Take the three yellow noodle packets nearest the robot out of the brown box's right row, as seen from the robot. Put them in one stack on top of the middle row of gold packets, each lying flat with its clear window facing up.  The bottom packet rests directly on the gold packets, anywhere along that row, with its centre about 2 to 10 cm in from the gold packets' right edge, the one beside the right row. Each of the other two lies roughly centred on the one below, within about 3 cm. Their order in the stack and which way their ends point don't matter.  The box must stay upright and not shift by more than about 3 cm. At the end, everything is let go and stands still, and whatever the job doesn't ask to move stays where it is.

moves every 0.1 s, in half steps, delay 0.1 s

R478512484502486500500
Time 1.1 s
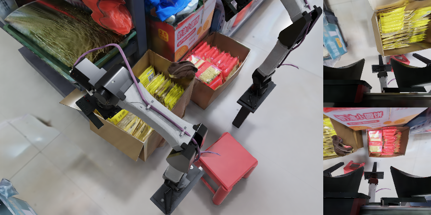C559 R579660471466589530568501573087 L459660342468589532569499572087

R455526467504474502500
R453524465506472502500
R453516455508468504500
R449510451510464506500
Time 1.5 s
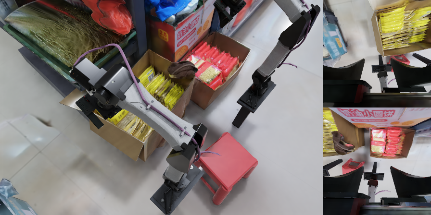C559 R572666468465590525560501580087 L459660342468589532569499572087

R451510453508466506500
R447514453506464504500
R443516451506464504500
R443514449504464502500
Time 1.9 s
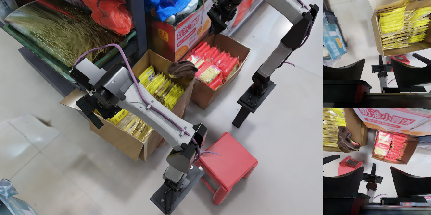C559 R562671459459589519542500591087 L459660342468589532569499572087

R443518449502464500495
R437524451502464500495
R437530453500464498500
R437532451498464496500
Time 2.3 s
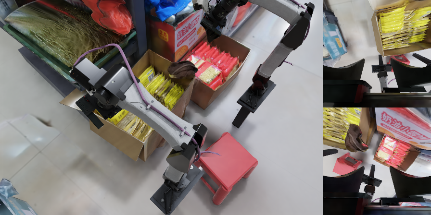C559 R553674451457589512525498597082 L459660342468589532569499572087

R435530449498462496500
R437528451498462498500
R433526449500462500500
R431522447500460500500
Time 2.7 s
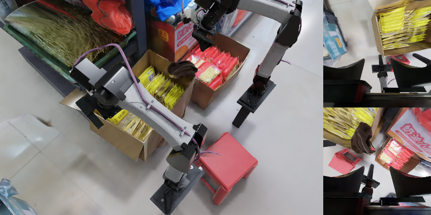C559 R544681444460592504507499600082 L459660342468589532569499572087

R433518449500462500500
R429516450500462500500
R425512450500460502500
R429510452500462504500
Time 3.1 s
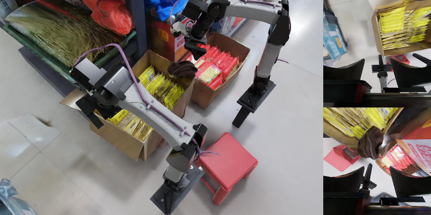C559 R536687437465594497491500600082 L459660342468589532569499572087

R431516451498460502495
R429520448498458500495
R435516451498462502500
R441524449498460498500
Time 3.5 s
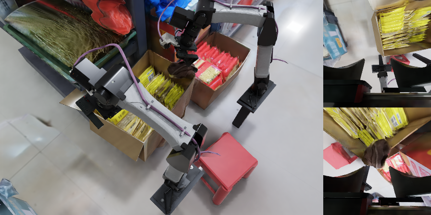C559 R526692431469595491473500596078 L459660342468589532569499572087

R441526449498458496500
R447520455498462498500
R449532453498460496500
R449536453498458496500
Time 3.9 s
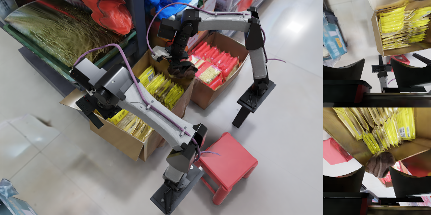C559 R518699424478597485454503589078 L459660342468589532569499572087

R457526461498464498500
R463538461498462494500
R463558459496458490500
R469576459496454486495
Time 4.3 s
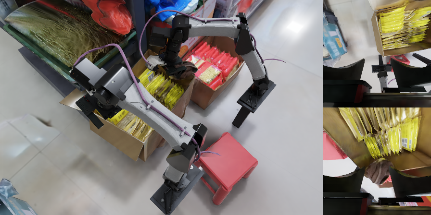C559 R513704420484597483442504581078 L459660342468589532569499572087

R477572466498456486495
R481546474498462494500
R482530482496468500500
R488522486496474500500
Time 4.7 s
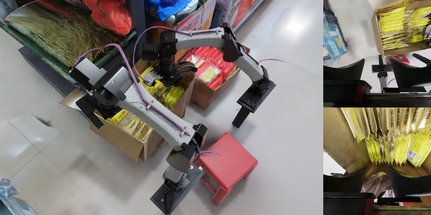C559 R511717417497598482429511569073 L459660342468589532569499572087

R492520488496478498500
R492520488496482498500
R492518486496484500500
R492516486498486500500
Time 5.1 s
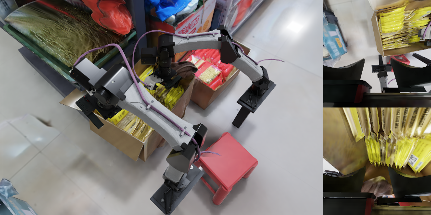C559 R511721417502598482423513563073 L459660342468589532569499572087

R494516486498486498500
R498520486498486496500
R494518488498488498500
R494510488498490500500
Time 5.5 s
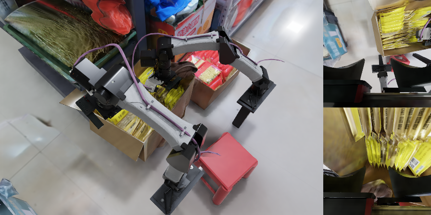C559 R511724417505598482421515559073 L459660342468589532569499572087

R492502488498492502500
R492502488498494502500
R492502488498494502500
R494502488498494502500
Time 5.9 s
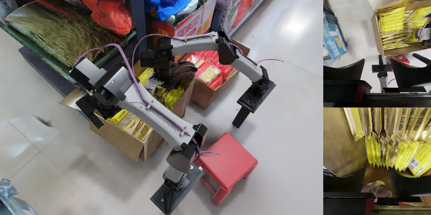C559 R511724417505598482420515558073 L459660342468589532569499572087

R494500488
R494500492
R494500496
hold
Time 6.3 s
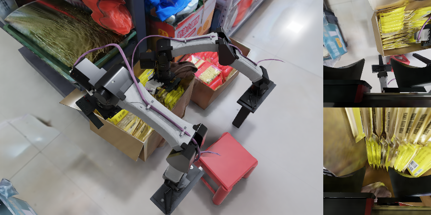C559 R511724416505598482418514556073 L459660342468589532569499572087

hold
hold
hold
hold
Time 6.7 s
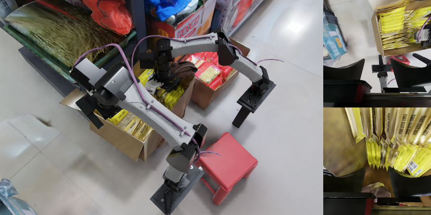C559 R511724416505598481418515556073 L459660342468589532569499572087

hold
R510522492498502496500
R516540484496504494500
R526550481496506492500
R526546481496504490500
R522532484496504492500
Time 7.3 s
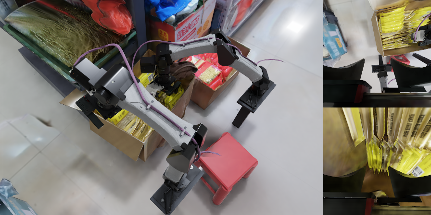C559 R513731414508598479419518556073 L459660342468589532569499572087

R514526490496504494500
R516528492496504492500
R516524494498504492500
R516528496498504494500
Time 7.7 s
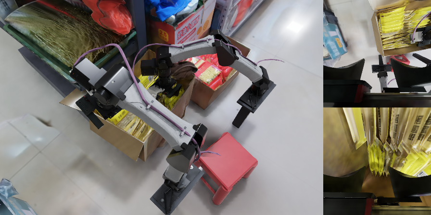C559 R513733413508597478419520556073 L459660342468589532569499572087

R514530496500504494500
R516530496500504494500
R516528496500504494500
R518526496500504494500
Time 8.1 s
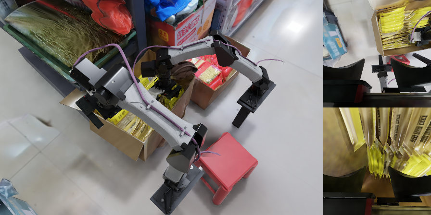C559 R513736412508597477419520556073 L459660342468589532569499572087

R518520496500504494500
R516516496500504494500
R514514498
R512512498
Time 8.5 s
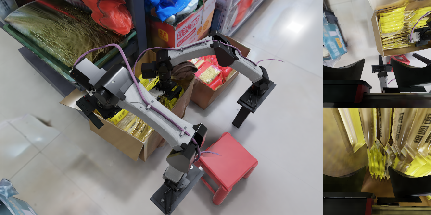C559 R514737412509597477420521556073 L459660342468589532569499572087

R512512498
R510508500
R506504500
hold
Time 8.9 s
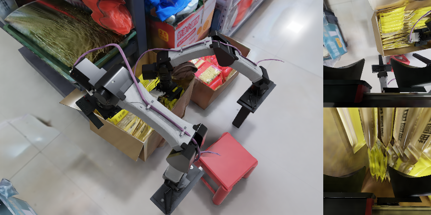C559 R515739412511597476421523557073 L459660342468589532569499572087

hold
hold
R502500500
R506500498
R508498496500498498500
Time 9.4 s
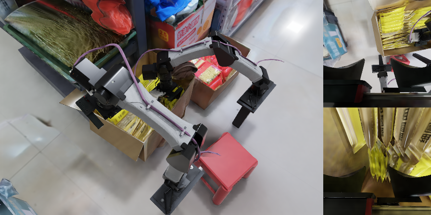C559 R515739412511597477421523557073 L459660342468589532569499572087

R510496494
R512494492
R514492492496498496500
R516490490496498494495
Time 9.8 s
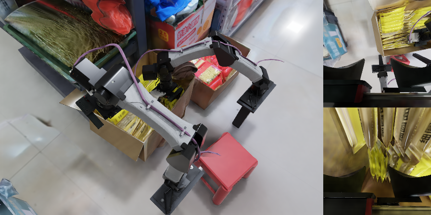C559 R516739412510597477421522557073 L459660342468589532569499572087

R516488486494500494495
R518486484492500494493
R520486482492500492495
R522486480490500492492
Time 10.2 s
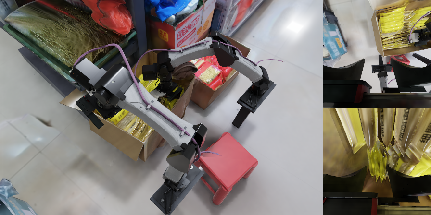C559 R516739412511597477421522557065 L459660342468589532569499572087

R522488480490500490494
R518490482490500492500
R514492484490500494500
R510492486492500496500
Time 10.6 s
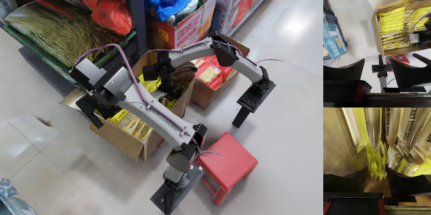C559 R517738411513596477422525557059 L459660342468589532569499572087

R510492486492500496500
R510494486492500496500
R510494486492500496500
R510492486492500496500
R510492486492500496500
R508490488492500496500
R502488492494500498500
R500488492494500498500
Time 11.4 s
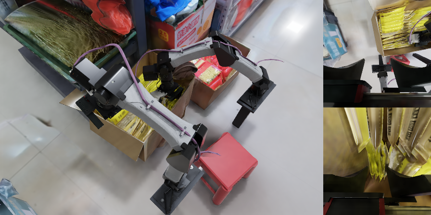C559 R519738410515596475422527557059 L459660342468589532569499572087

R498488494
R494490496
R492492498
R492492496
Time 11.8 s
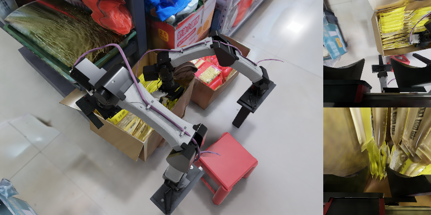C559 R520737409516595474423529556059 L459660342468589532569499572087

R494494496
R494494496
R494494496
R494494496
R494494498
R494494498
R494494498
R494494498
R496494500
R496496502
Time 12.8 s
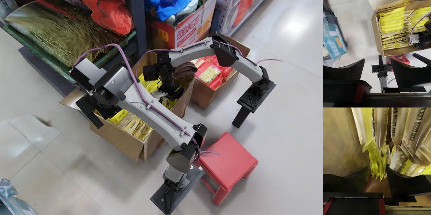C559 R519737409516595473423529556059 L459660342468589532569499572087

R498496504
R498496504
R498496504
R498496504
R498496504
R498496504
R498496504
R498498504
R498498504
R498496504
R500496504
R498498502
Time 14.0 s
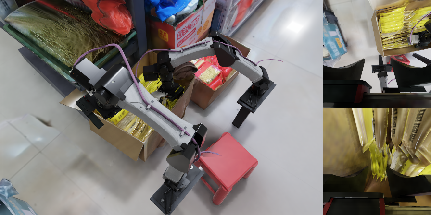C559 R519737409516595473422529556059 L459660342468589532569499572087

hold
hold
hold
R502510500
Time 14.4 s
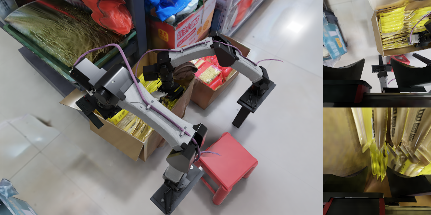C559 R519737409516595473422529556059 L459660342468589532569499572087

R504520500
R506520500
R514526498
R516530498
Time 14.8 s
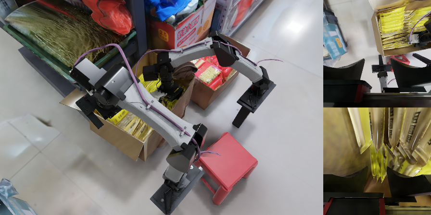C559 R518738409514595473422527556059 L459660342468589532569499572087

R516532498500500494500
R518530498500500492500
R518532498498500492500
R518536498498500492500
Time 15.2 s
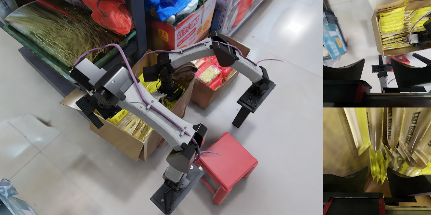C559 R517740409513596474421526556059 L459660342468589532569499572087

R520542498498500492500
R522538496498500490500
R524532497498500490500
R524530497498500488500
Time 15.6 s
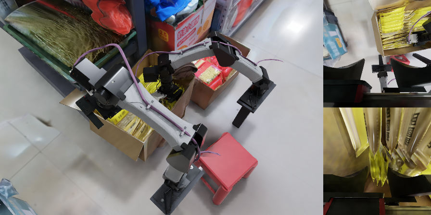C559 R517741409511596474421525556059 L459660342468589532569499572087

R524530497498500488500
R522528496498500490500
R522528496498500490500
R522526496498500490500
R514522496498500492500
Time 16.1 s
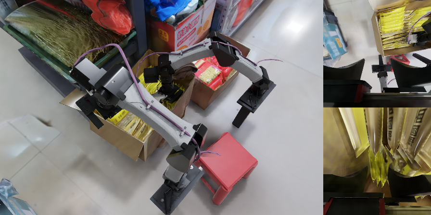C559 R518743409513596474422526556059 L459660342468589532569499572087

R510518496498500494500
R508516496
R506512498
R502506498
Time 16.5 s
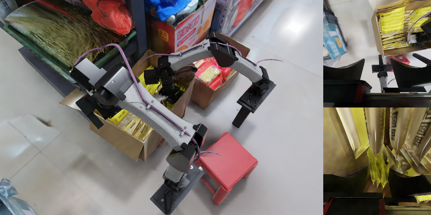C559 R520745409516595474422528556059 L459660342468589532569499572087

hold
hold
hold
R498498500500500500471
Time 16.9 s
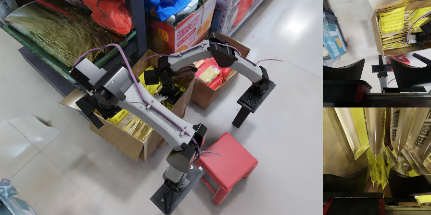C559 R520745409516595473422529556059 L459660342468589532569499572087

R496498500500500500471
R494498502500500500460
R490498502500500502460
R482480500508506508460
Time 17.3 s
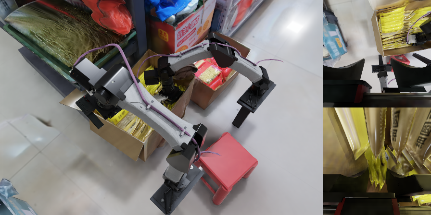C559 R520745409516595473422529556045 L459660342468589532569499572087

R474460497516514514460
R472430493522522516490
R468400489526526521490
R458368487523532525490
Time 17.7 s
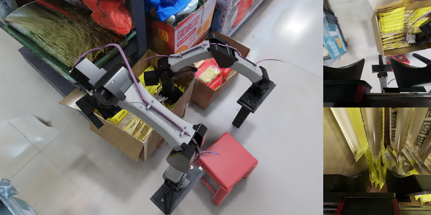C559 R520744408516596477426527561045 L459660342468589532569499572087

R450338483517538530490
R454352487511530530490
R450344483505532532490
R450340481501534530490
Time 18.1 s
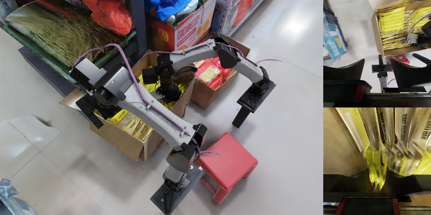C559 R516732405509598483435519573045 L459660342468589532569499572087

R450346483497540530490
R450362481491544532490
R460388481485544526490
R462396481479546524490
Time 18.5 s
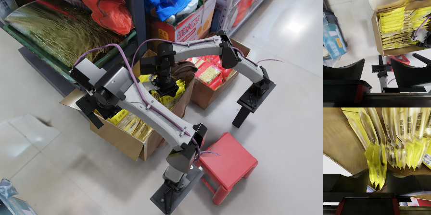C559 R512719403500598482446516583045 L459660342468589532569499572087

R456406483475546523490
R454412479468550523490
R462428487466550515490
R466436491464548511490
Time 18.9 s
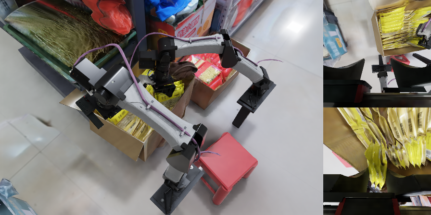C559 R507714399492596473463522590045 L459660342468589532569499572087

R470444491462546509490
R472452489460544507490
R482456490456542501490
R480448488454540503490
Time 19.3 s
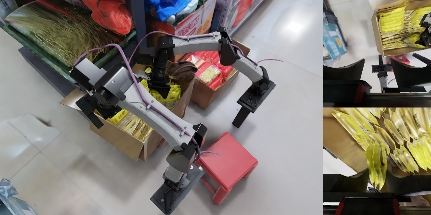C559 R503717398486591460484538591045 L459660342468589532569499572087

R476444487452536505490
R476444485452534507490
R474454479448530507490
R473462469444526505490
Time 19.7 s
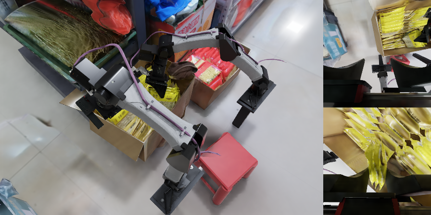C559 R500719401478582447505555583045 L459660342468589532569499572087

R473474463440520505490
R479482470444514501490
R488478482458510497490
R486480496462508497490
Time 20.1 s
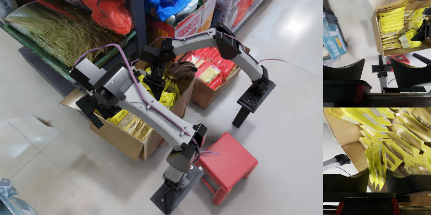C559 R495721395470564429511576564045 L459660342468589532569499572087

R482482502466508499490
R480482504466506501490
R486484504470506499490
R488482504476504501490
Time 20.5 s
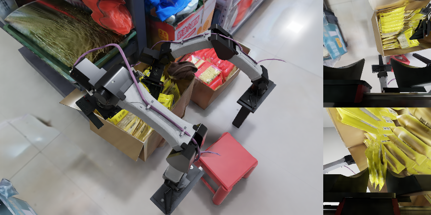C559 R493723395468555423514583554045 L459660342468589532569499572087

R492484504482502502490
R494488504488502502490
R494492504492502504490
R496490506494502504490
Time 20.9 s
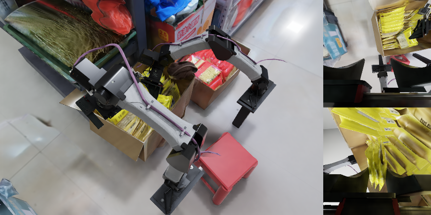C559 R492724394467549419515587547045 L459660342468589532569499572087

R496490506
R496488508
R496488508
R496488508
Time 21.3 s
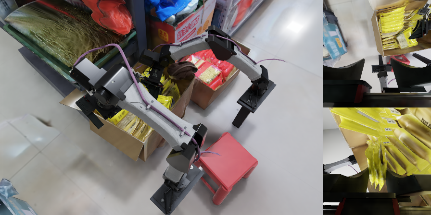C559 R492724394467548419515588546045 L459660342468589532569499572087

R496488508
R496488508
R496488508
R496488506
R496490504
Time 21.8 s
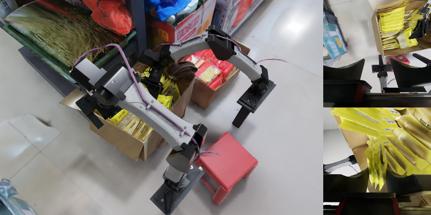C559 R492724395467548419515588546045 L459660342468589532569499572087

R498490500
R498490498
R500490496
R500490496
R500490498
R500490496
R500492496
R500490498
R500492498
R500492498
R500492498
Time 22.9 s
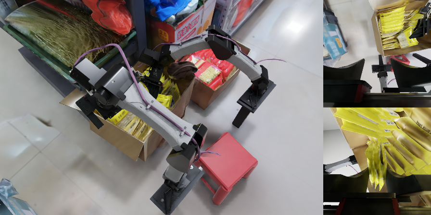C559 R492724395466548419515588546045 L459660342468589532569499572087

R498492498
R498494498
R498494500
R498494500
R498494500
R498498500
R498502500
R498506500
R498510500
R500512500
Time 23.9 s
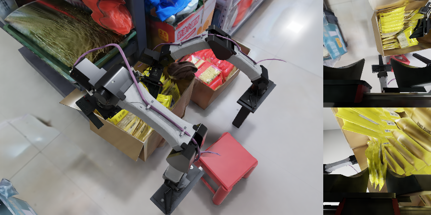C559 R492724395466547419514588545045 L459660342468589532569499572087

R502516500
R504518500
R504522500
R506524500
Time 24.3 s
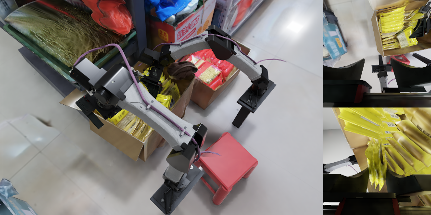C559 R491724395465547419512588546045 L459660342468589532569499572087

R506526498
R506530498
R506532498500500494490
R506530500500500494490
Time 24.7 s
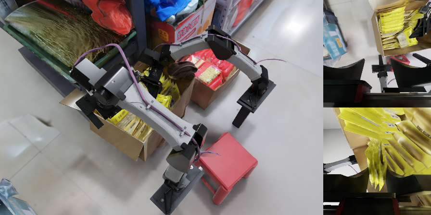C559 R491724395465546419511588545045 L459660342468589532569499572087

R506530500500500494490
R506530500500500492490
R506530500500500492490
R506530500500500494490
R506530500500500494490
R506530500502500494490
R504528502502502494490
R502526504504502494490
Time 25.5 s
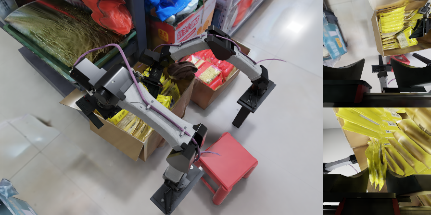C559 R491724395466545417512589544045 L459660342468589532569499572087

R502524504506502496490
R500522504506502496490
R500522506506502496490
R500520506506502498490
R500500500500500500490
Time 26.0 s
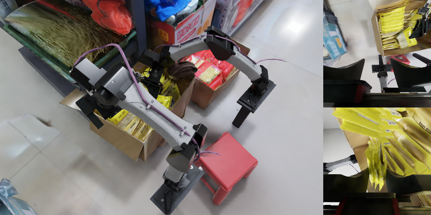C559 R492725395466544417513590543045 L459660342468589532569499572087

R500500500
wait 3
R500502502
R500504502502500500514
R500506502504500500505
R500514504508502498516
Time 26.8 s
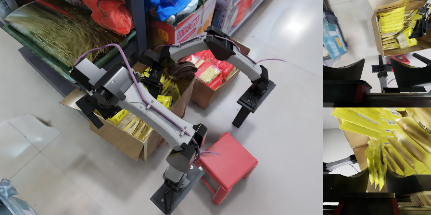C559 R492726395466545417513589543050 L459660342468589532569499572087

R498504506508502500508
R498502506512502500514
R498494502514500500508
R496486498518498500510
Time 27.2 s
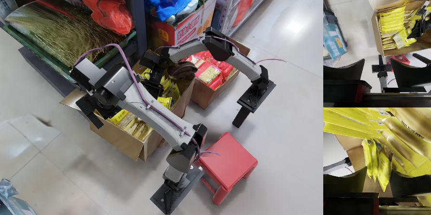C559 R493732397467553422519585550069 L459660342468589532569499572087

R490480494524498503506
R486480498530498505510
R486480506534498503507
R488478516536498503506
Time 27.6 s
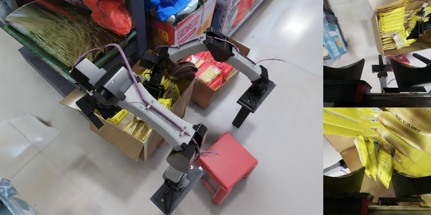C559 R495733397472565429523576560081 L459660342468589532569499572087

R486476522538498505500
R488472520538498505500
R490468518540496505500
R492458514540498505500
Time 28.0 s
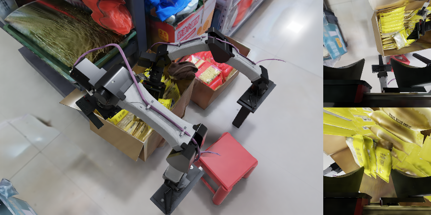C559 R495732399476575439525566571083 L459660342468589532569499572087

R492446510540498505500
R492424500536500505500
R490404492532502509500
R486384478522510512500
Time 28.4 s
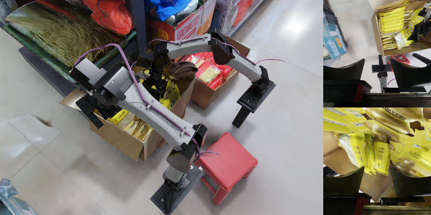C559 R498729401483588456527547584083 L459660342468589532569499572087

R489366466514518514500
R487374472506518516500
R478382480502514522500
R478398488498510522500
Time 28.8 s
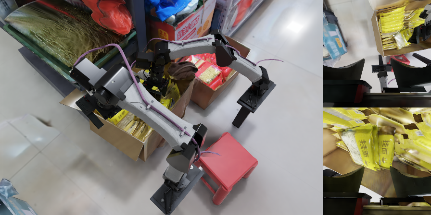C559 R499724398484592463531540586083 L459660342468589532569499572087

R482412490498508520500
R484416490496506518500
R484416488496504518500
R484420490496504518500
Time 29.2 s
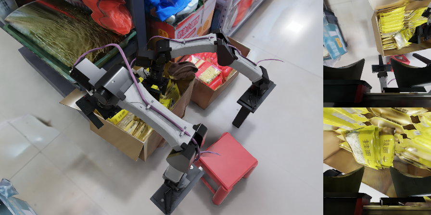C559 R498721398481592465533540586083 L459660342468589532569499572087

R490436490498502516500
R496462490498500510500
R500490492
R502512496
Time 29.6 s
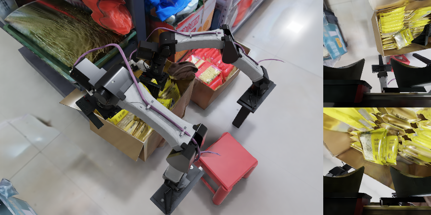C559 R496710397472589464531543585083 L459660342468589532569499572087

R502518500
R502518500
R504516500
R504516500
R504516500
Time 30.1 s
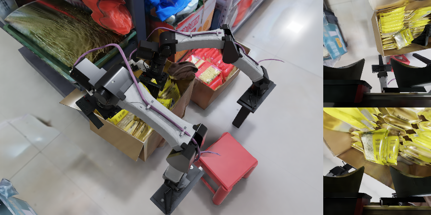C559 R496710396472589464531544585083 L459660342468589532569499572087

R502514500
R502512502
R502512502
R500510502
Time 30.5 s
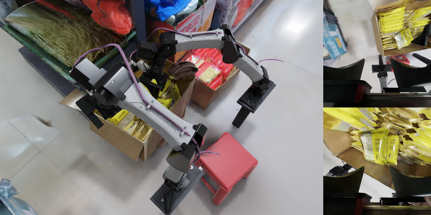C559 R496710396473589464531544585083 L459660342468589532569499572087

R500508502
R500508502
R500508502
R500508502
R500506502
hold
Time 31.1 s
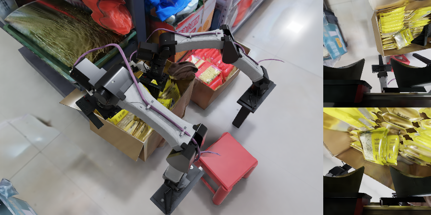C559 R496712396474589464531543585083 L459660342468589532569499572087

hold
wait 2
R514476512502506502500 L508526508498516500495
R527452525504512504500 L518552516496530500495
R539424533506516508500 L532570523496544498493
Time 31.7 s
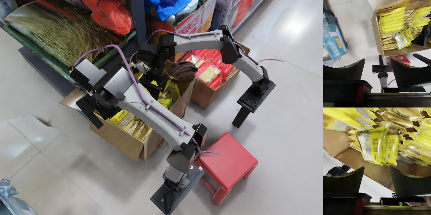C559 R498714396476590464533542585083 L459663342469589532571500570084

R533380543510520520500 L539568525498552500495
R529366555511522526500 L541564527500554502492
R535378561514522522500 L541566531500556502495
R527418547510518514500 L532542523500540500500
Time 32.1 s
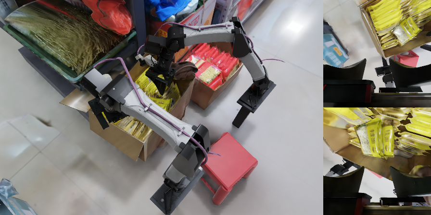C559 R505702402469590468537542583083 L464678347479591536587500549074

R531436547510516512500 L534544523500540500494
R539440549510516510500 L533550529502542502494
R533438545510514512500 L533546525500536500500
R533424551512514516500 L535548525500538500494
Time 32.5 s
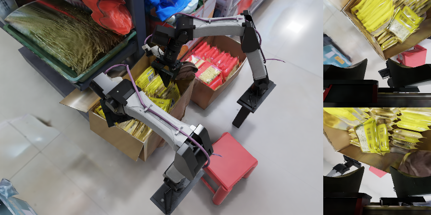C559 R510697407467590472542541581083 L468687350487592537595500532068

R539424555512514514500 L533552531502540500495
R535436547510512512500 L533546525500534498500
R543440555510512510500 L533550525500536498495
R553444559512510508500 L533560529500538498495
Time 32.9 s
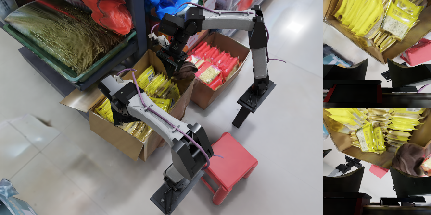C559 R513691413462589476544541580083 L471694354493592538598501518063

R545452551512506506500 L532552521500532498500
R529456533510504508500 L530558521498532496500
R518466516508500508500 L527566525498534496500
R514472510508500506500 L526554519498528494500
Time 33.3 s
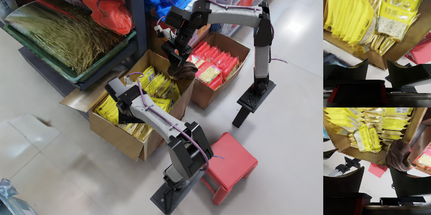C559 R518688419461590479547539579083 L475703357497592538600502502059

R514472510508500506500 L526554513496526494494
R514470510508500506500 L520548516500524496494
R512472510506502506500 L524552517498524496500
R508480508504502504500 L522540508498518494500
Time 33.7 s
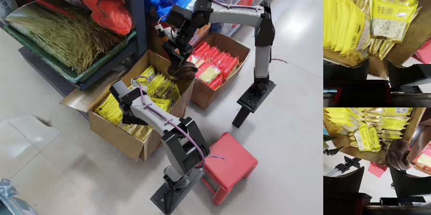C559 R519685419459589480546539580083 L477712360503593537599502489053

R504492506 L520534508498516494500
L516530510500514496500
R498504502 L518532510500514494500
L520530506498514494500
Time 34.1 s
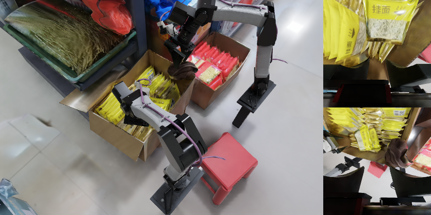C559 R520684420458589482546538580083 L478716361505593536599501483053

L518528506498514494500
L518526506500512496500
L518526506500512496500
L518524504500512494500
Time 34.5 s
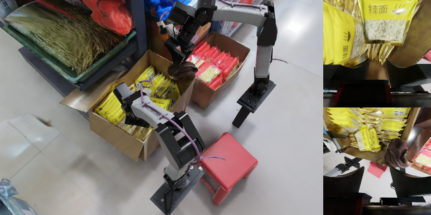C559 R520684420458589482546538580083 L479718362506593535598501480053

L516520504500510494500
L514516502500506494500
L514512502500506494500
L514510502500504494500
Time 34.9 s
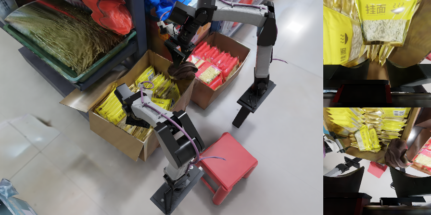C559 R520684420458589482546538580083 L479720362507593535597501477053

L514510502500504496500
L512510502500504496500
L510508500
L506504500
L504502500
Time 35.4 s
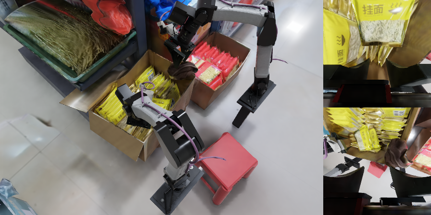C559 R520684420458589482546538580083 L480721362509593535597499476053

hold
hold
hold
hold
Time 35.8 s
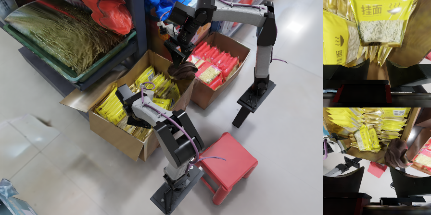C559 R520685420459589481546538580083 L481721363510593535597499476053

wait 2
L500506502
L500512504500500498500
L502516502
L502518500498500496500
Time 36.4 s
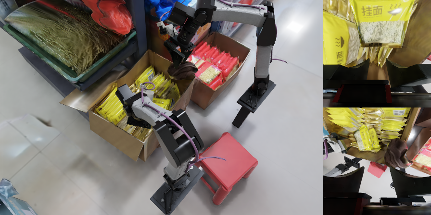C559 R520685420459589481546538580083 L481722363510593535597499475053

L502518500
L502518502498500496500
L502518502
L502518502498500496500
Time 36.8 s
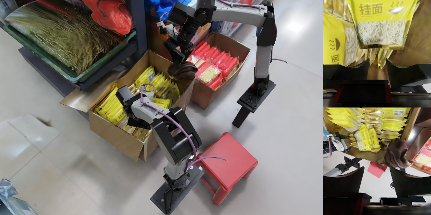C559 R520685420459589481546538580083 L481725364511593534597497475053

L502516502
L502518502498500496500
L502518502
L504518502498500494500
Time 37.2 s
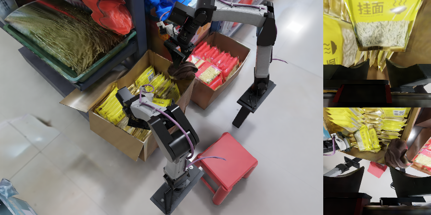C559 R520684420458589482546538580083 L481728364512593534597496475053

L504516502
L504516504
L502516506
L504514502
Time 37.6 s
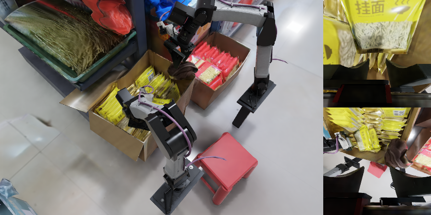C559 R520684420458589482546538580083 L481731365514593534597495475053

L504514504
L506512506
L504510506
L506508506
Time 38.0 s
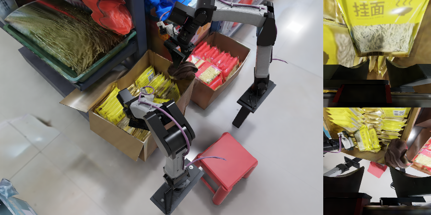C559 R520684420458589482546538580083 L482733366514593534596495473053

L506504510
L508504512
L506500514
L502498516500494498500
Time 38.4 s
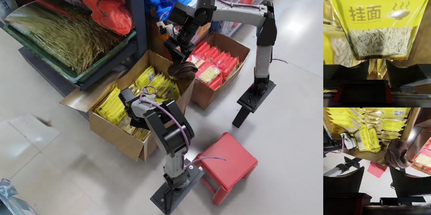C559 R520684420458589482546538580083 L483734367516593533596494472053

L500496518500494500500
L498494522500494500500
L499494526
L499494528
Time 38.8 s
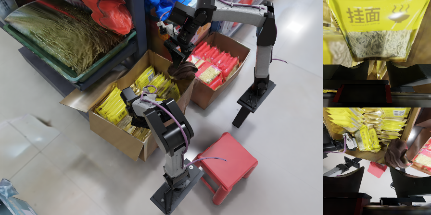C559 R520684420458589482546538580083 L484735368515593532596494473053

L501492530
L501492530
L499492530
L499492530
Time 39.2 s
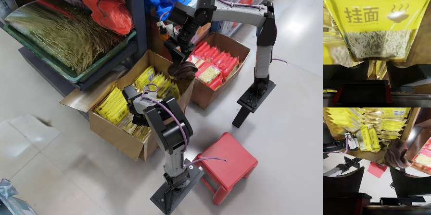C559 R520684420458589482546538580083 L485735370515594532596493473053

L499492532
L499492532
L499490532
L499490534504496500500
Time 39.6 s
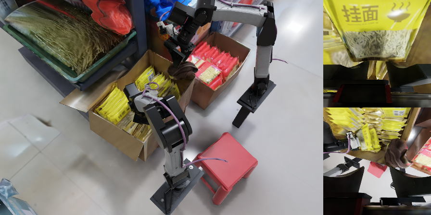C559 R520684420458589482546538580083 L486735372515594531596493473053

L499490534504496500500
L499488536504496500500
L499488536506496500500
L497488536506496500500
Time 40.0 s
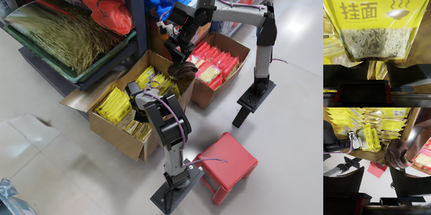C559 R520684420458589482546538580083 L487735374516594531596493473053

L497488534504494500500
L497488536504494500500
L497486536504496502500
L495486530504496502500
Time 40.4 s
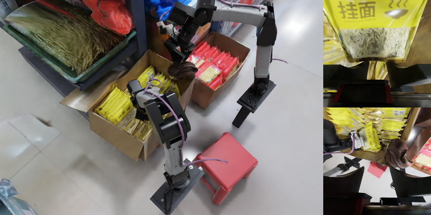C559 R520684420458589482546538580083 L488736377516594531596492473053

L491486524504496502500
L490488520504494502500
L490488520504494502500
L490488520504494502500
L490488520504496502500
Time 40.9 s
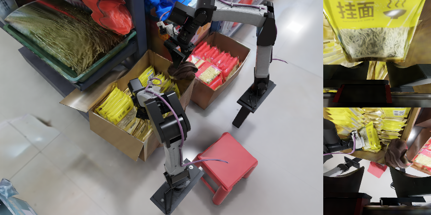C559 R520684420458589482546538580083 L488735378516594531596492473053

L490488516504496502500
L494492510
L496496504
hold
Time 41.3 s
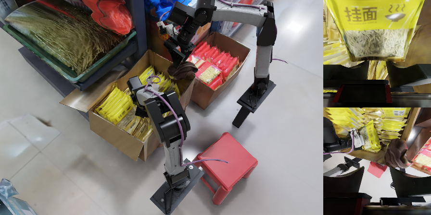C559 R520684420458589482546538580083 L488734380515593533597493475053

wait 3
L492494486
L487486472500500502500
L483466460
L481444452
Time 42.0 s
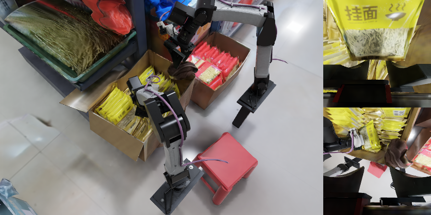C559 R520684420458589482546538580083 L487734378516594531597492476053

L477418450506502506500
L473404451510502506500
L467396449512504508500
L461394447514504510500
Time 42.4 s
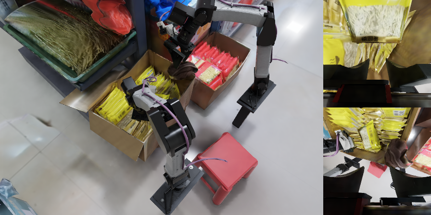C559 R520684420458589482546538580083 L484721368515594529597491478053

L461396443514506510500
L461398441512508510500
L461400441512508510500
L463400441514510512500
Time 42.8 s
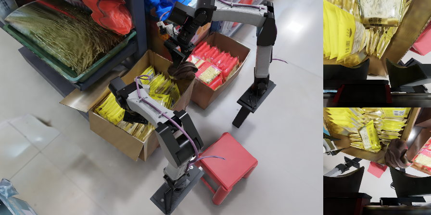C559 R520684420458589482546538580083 L478708359513595530598494479053

L475430463514510510500
L488460486512510508500
L502484496508510502500
L506490494506506500500
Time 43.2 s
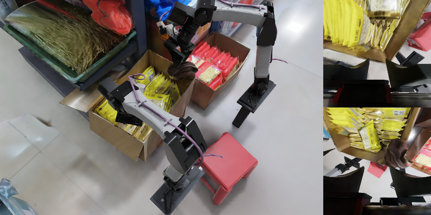C559 R520684420458589482546538580083 L474698353509594533597499477053

L504490494506504500500
L504490494
L504490496
L504492498
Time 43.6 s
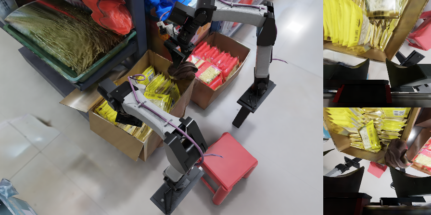C559 R520684420458589482546538580083 L474698353510593535597499475053

L504496498
hold
hold
hold
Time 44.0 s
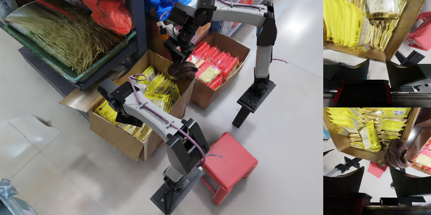C559 R520684420458589482546538580083 L474697353510593536597500475053

hold
hold
hold
hold
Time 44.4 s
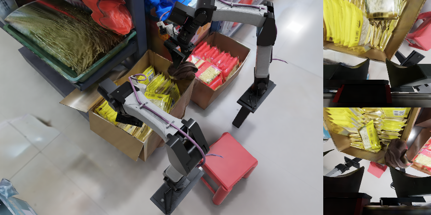C559 R520684420458589482546538580083 L474697353510593536597500475053

hold
hold
hold
hold
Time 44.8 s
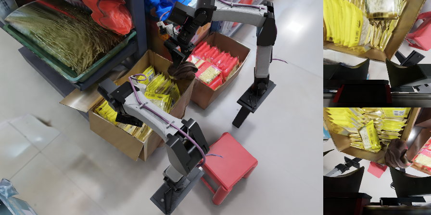C559 R520684420458589482546538580083 L474697353510593536597500475053

hold
hold
hold
hold
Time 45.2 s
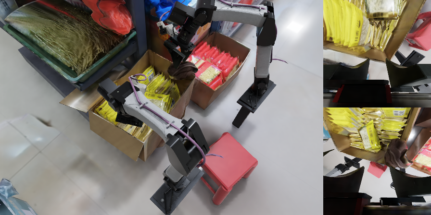C559 R520684420458589482546538580083 L474697353510593536597500475053

done
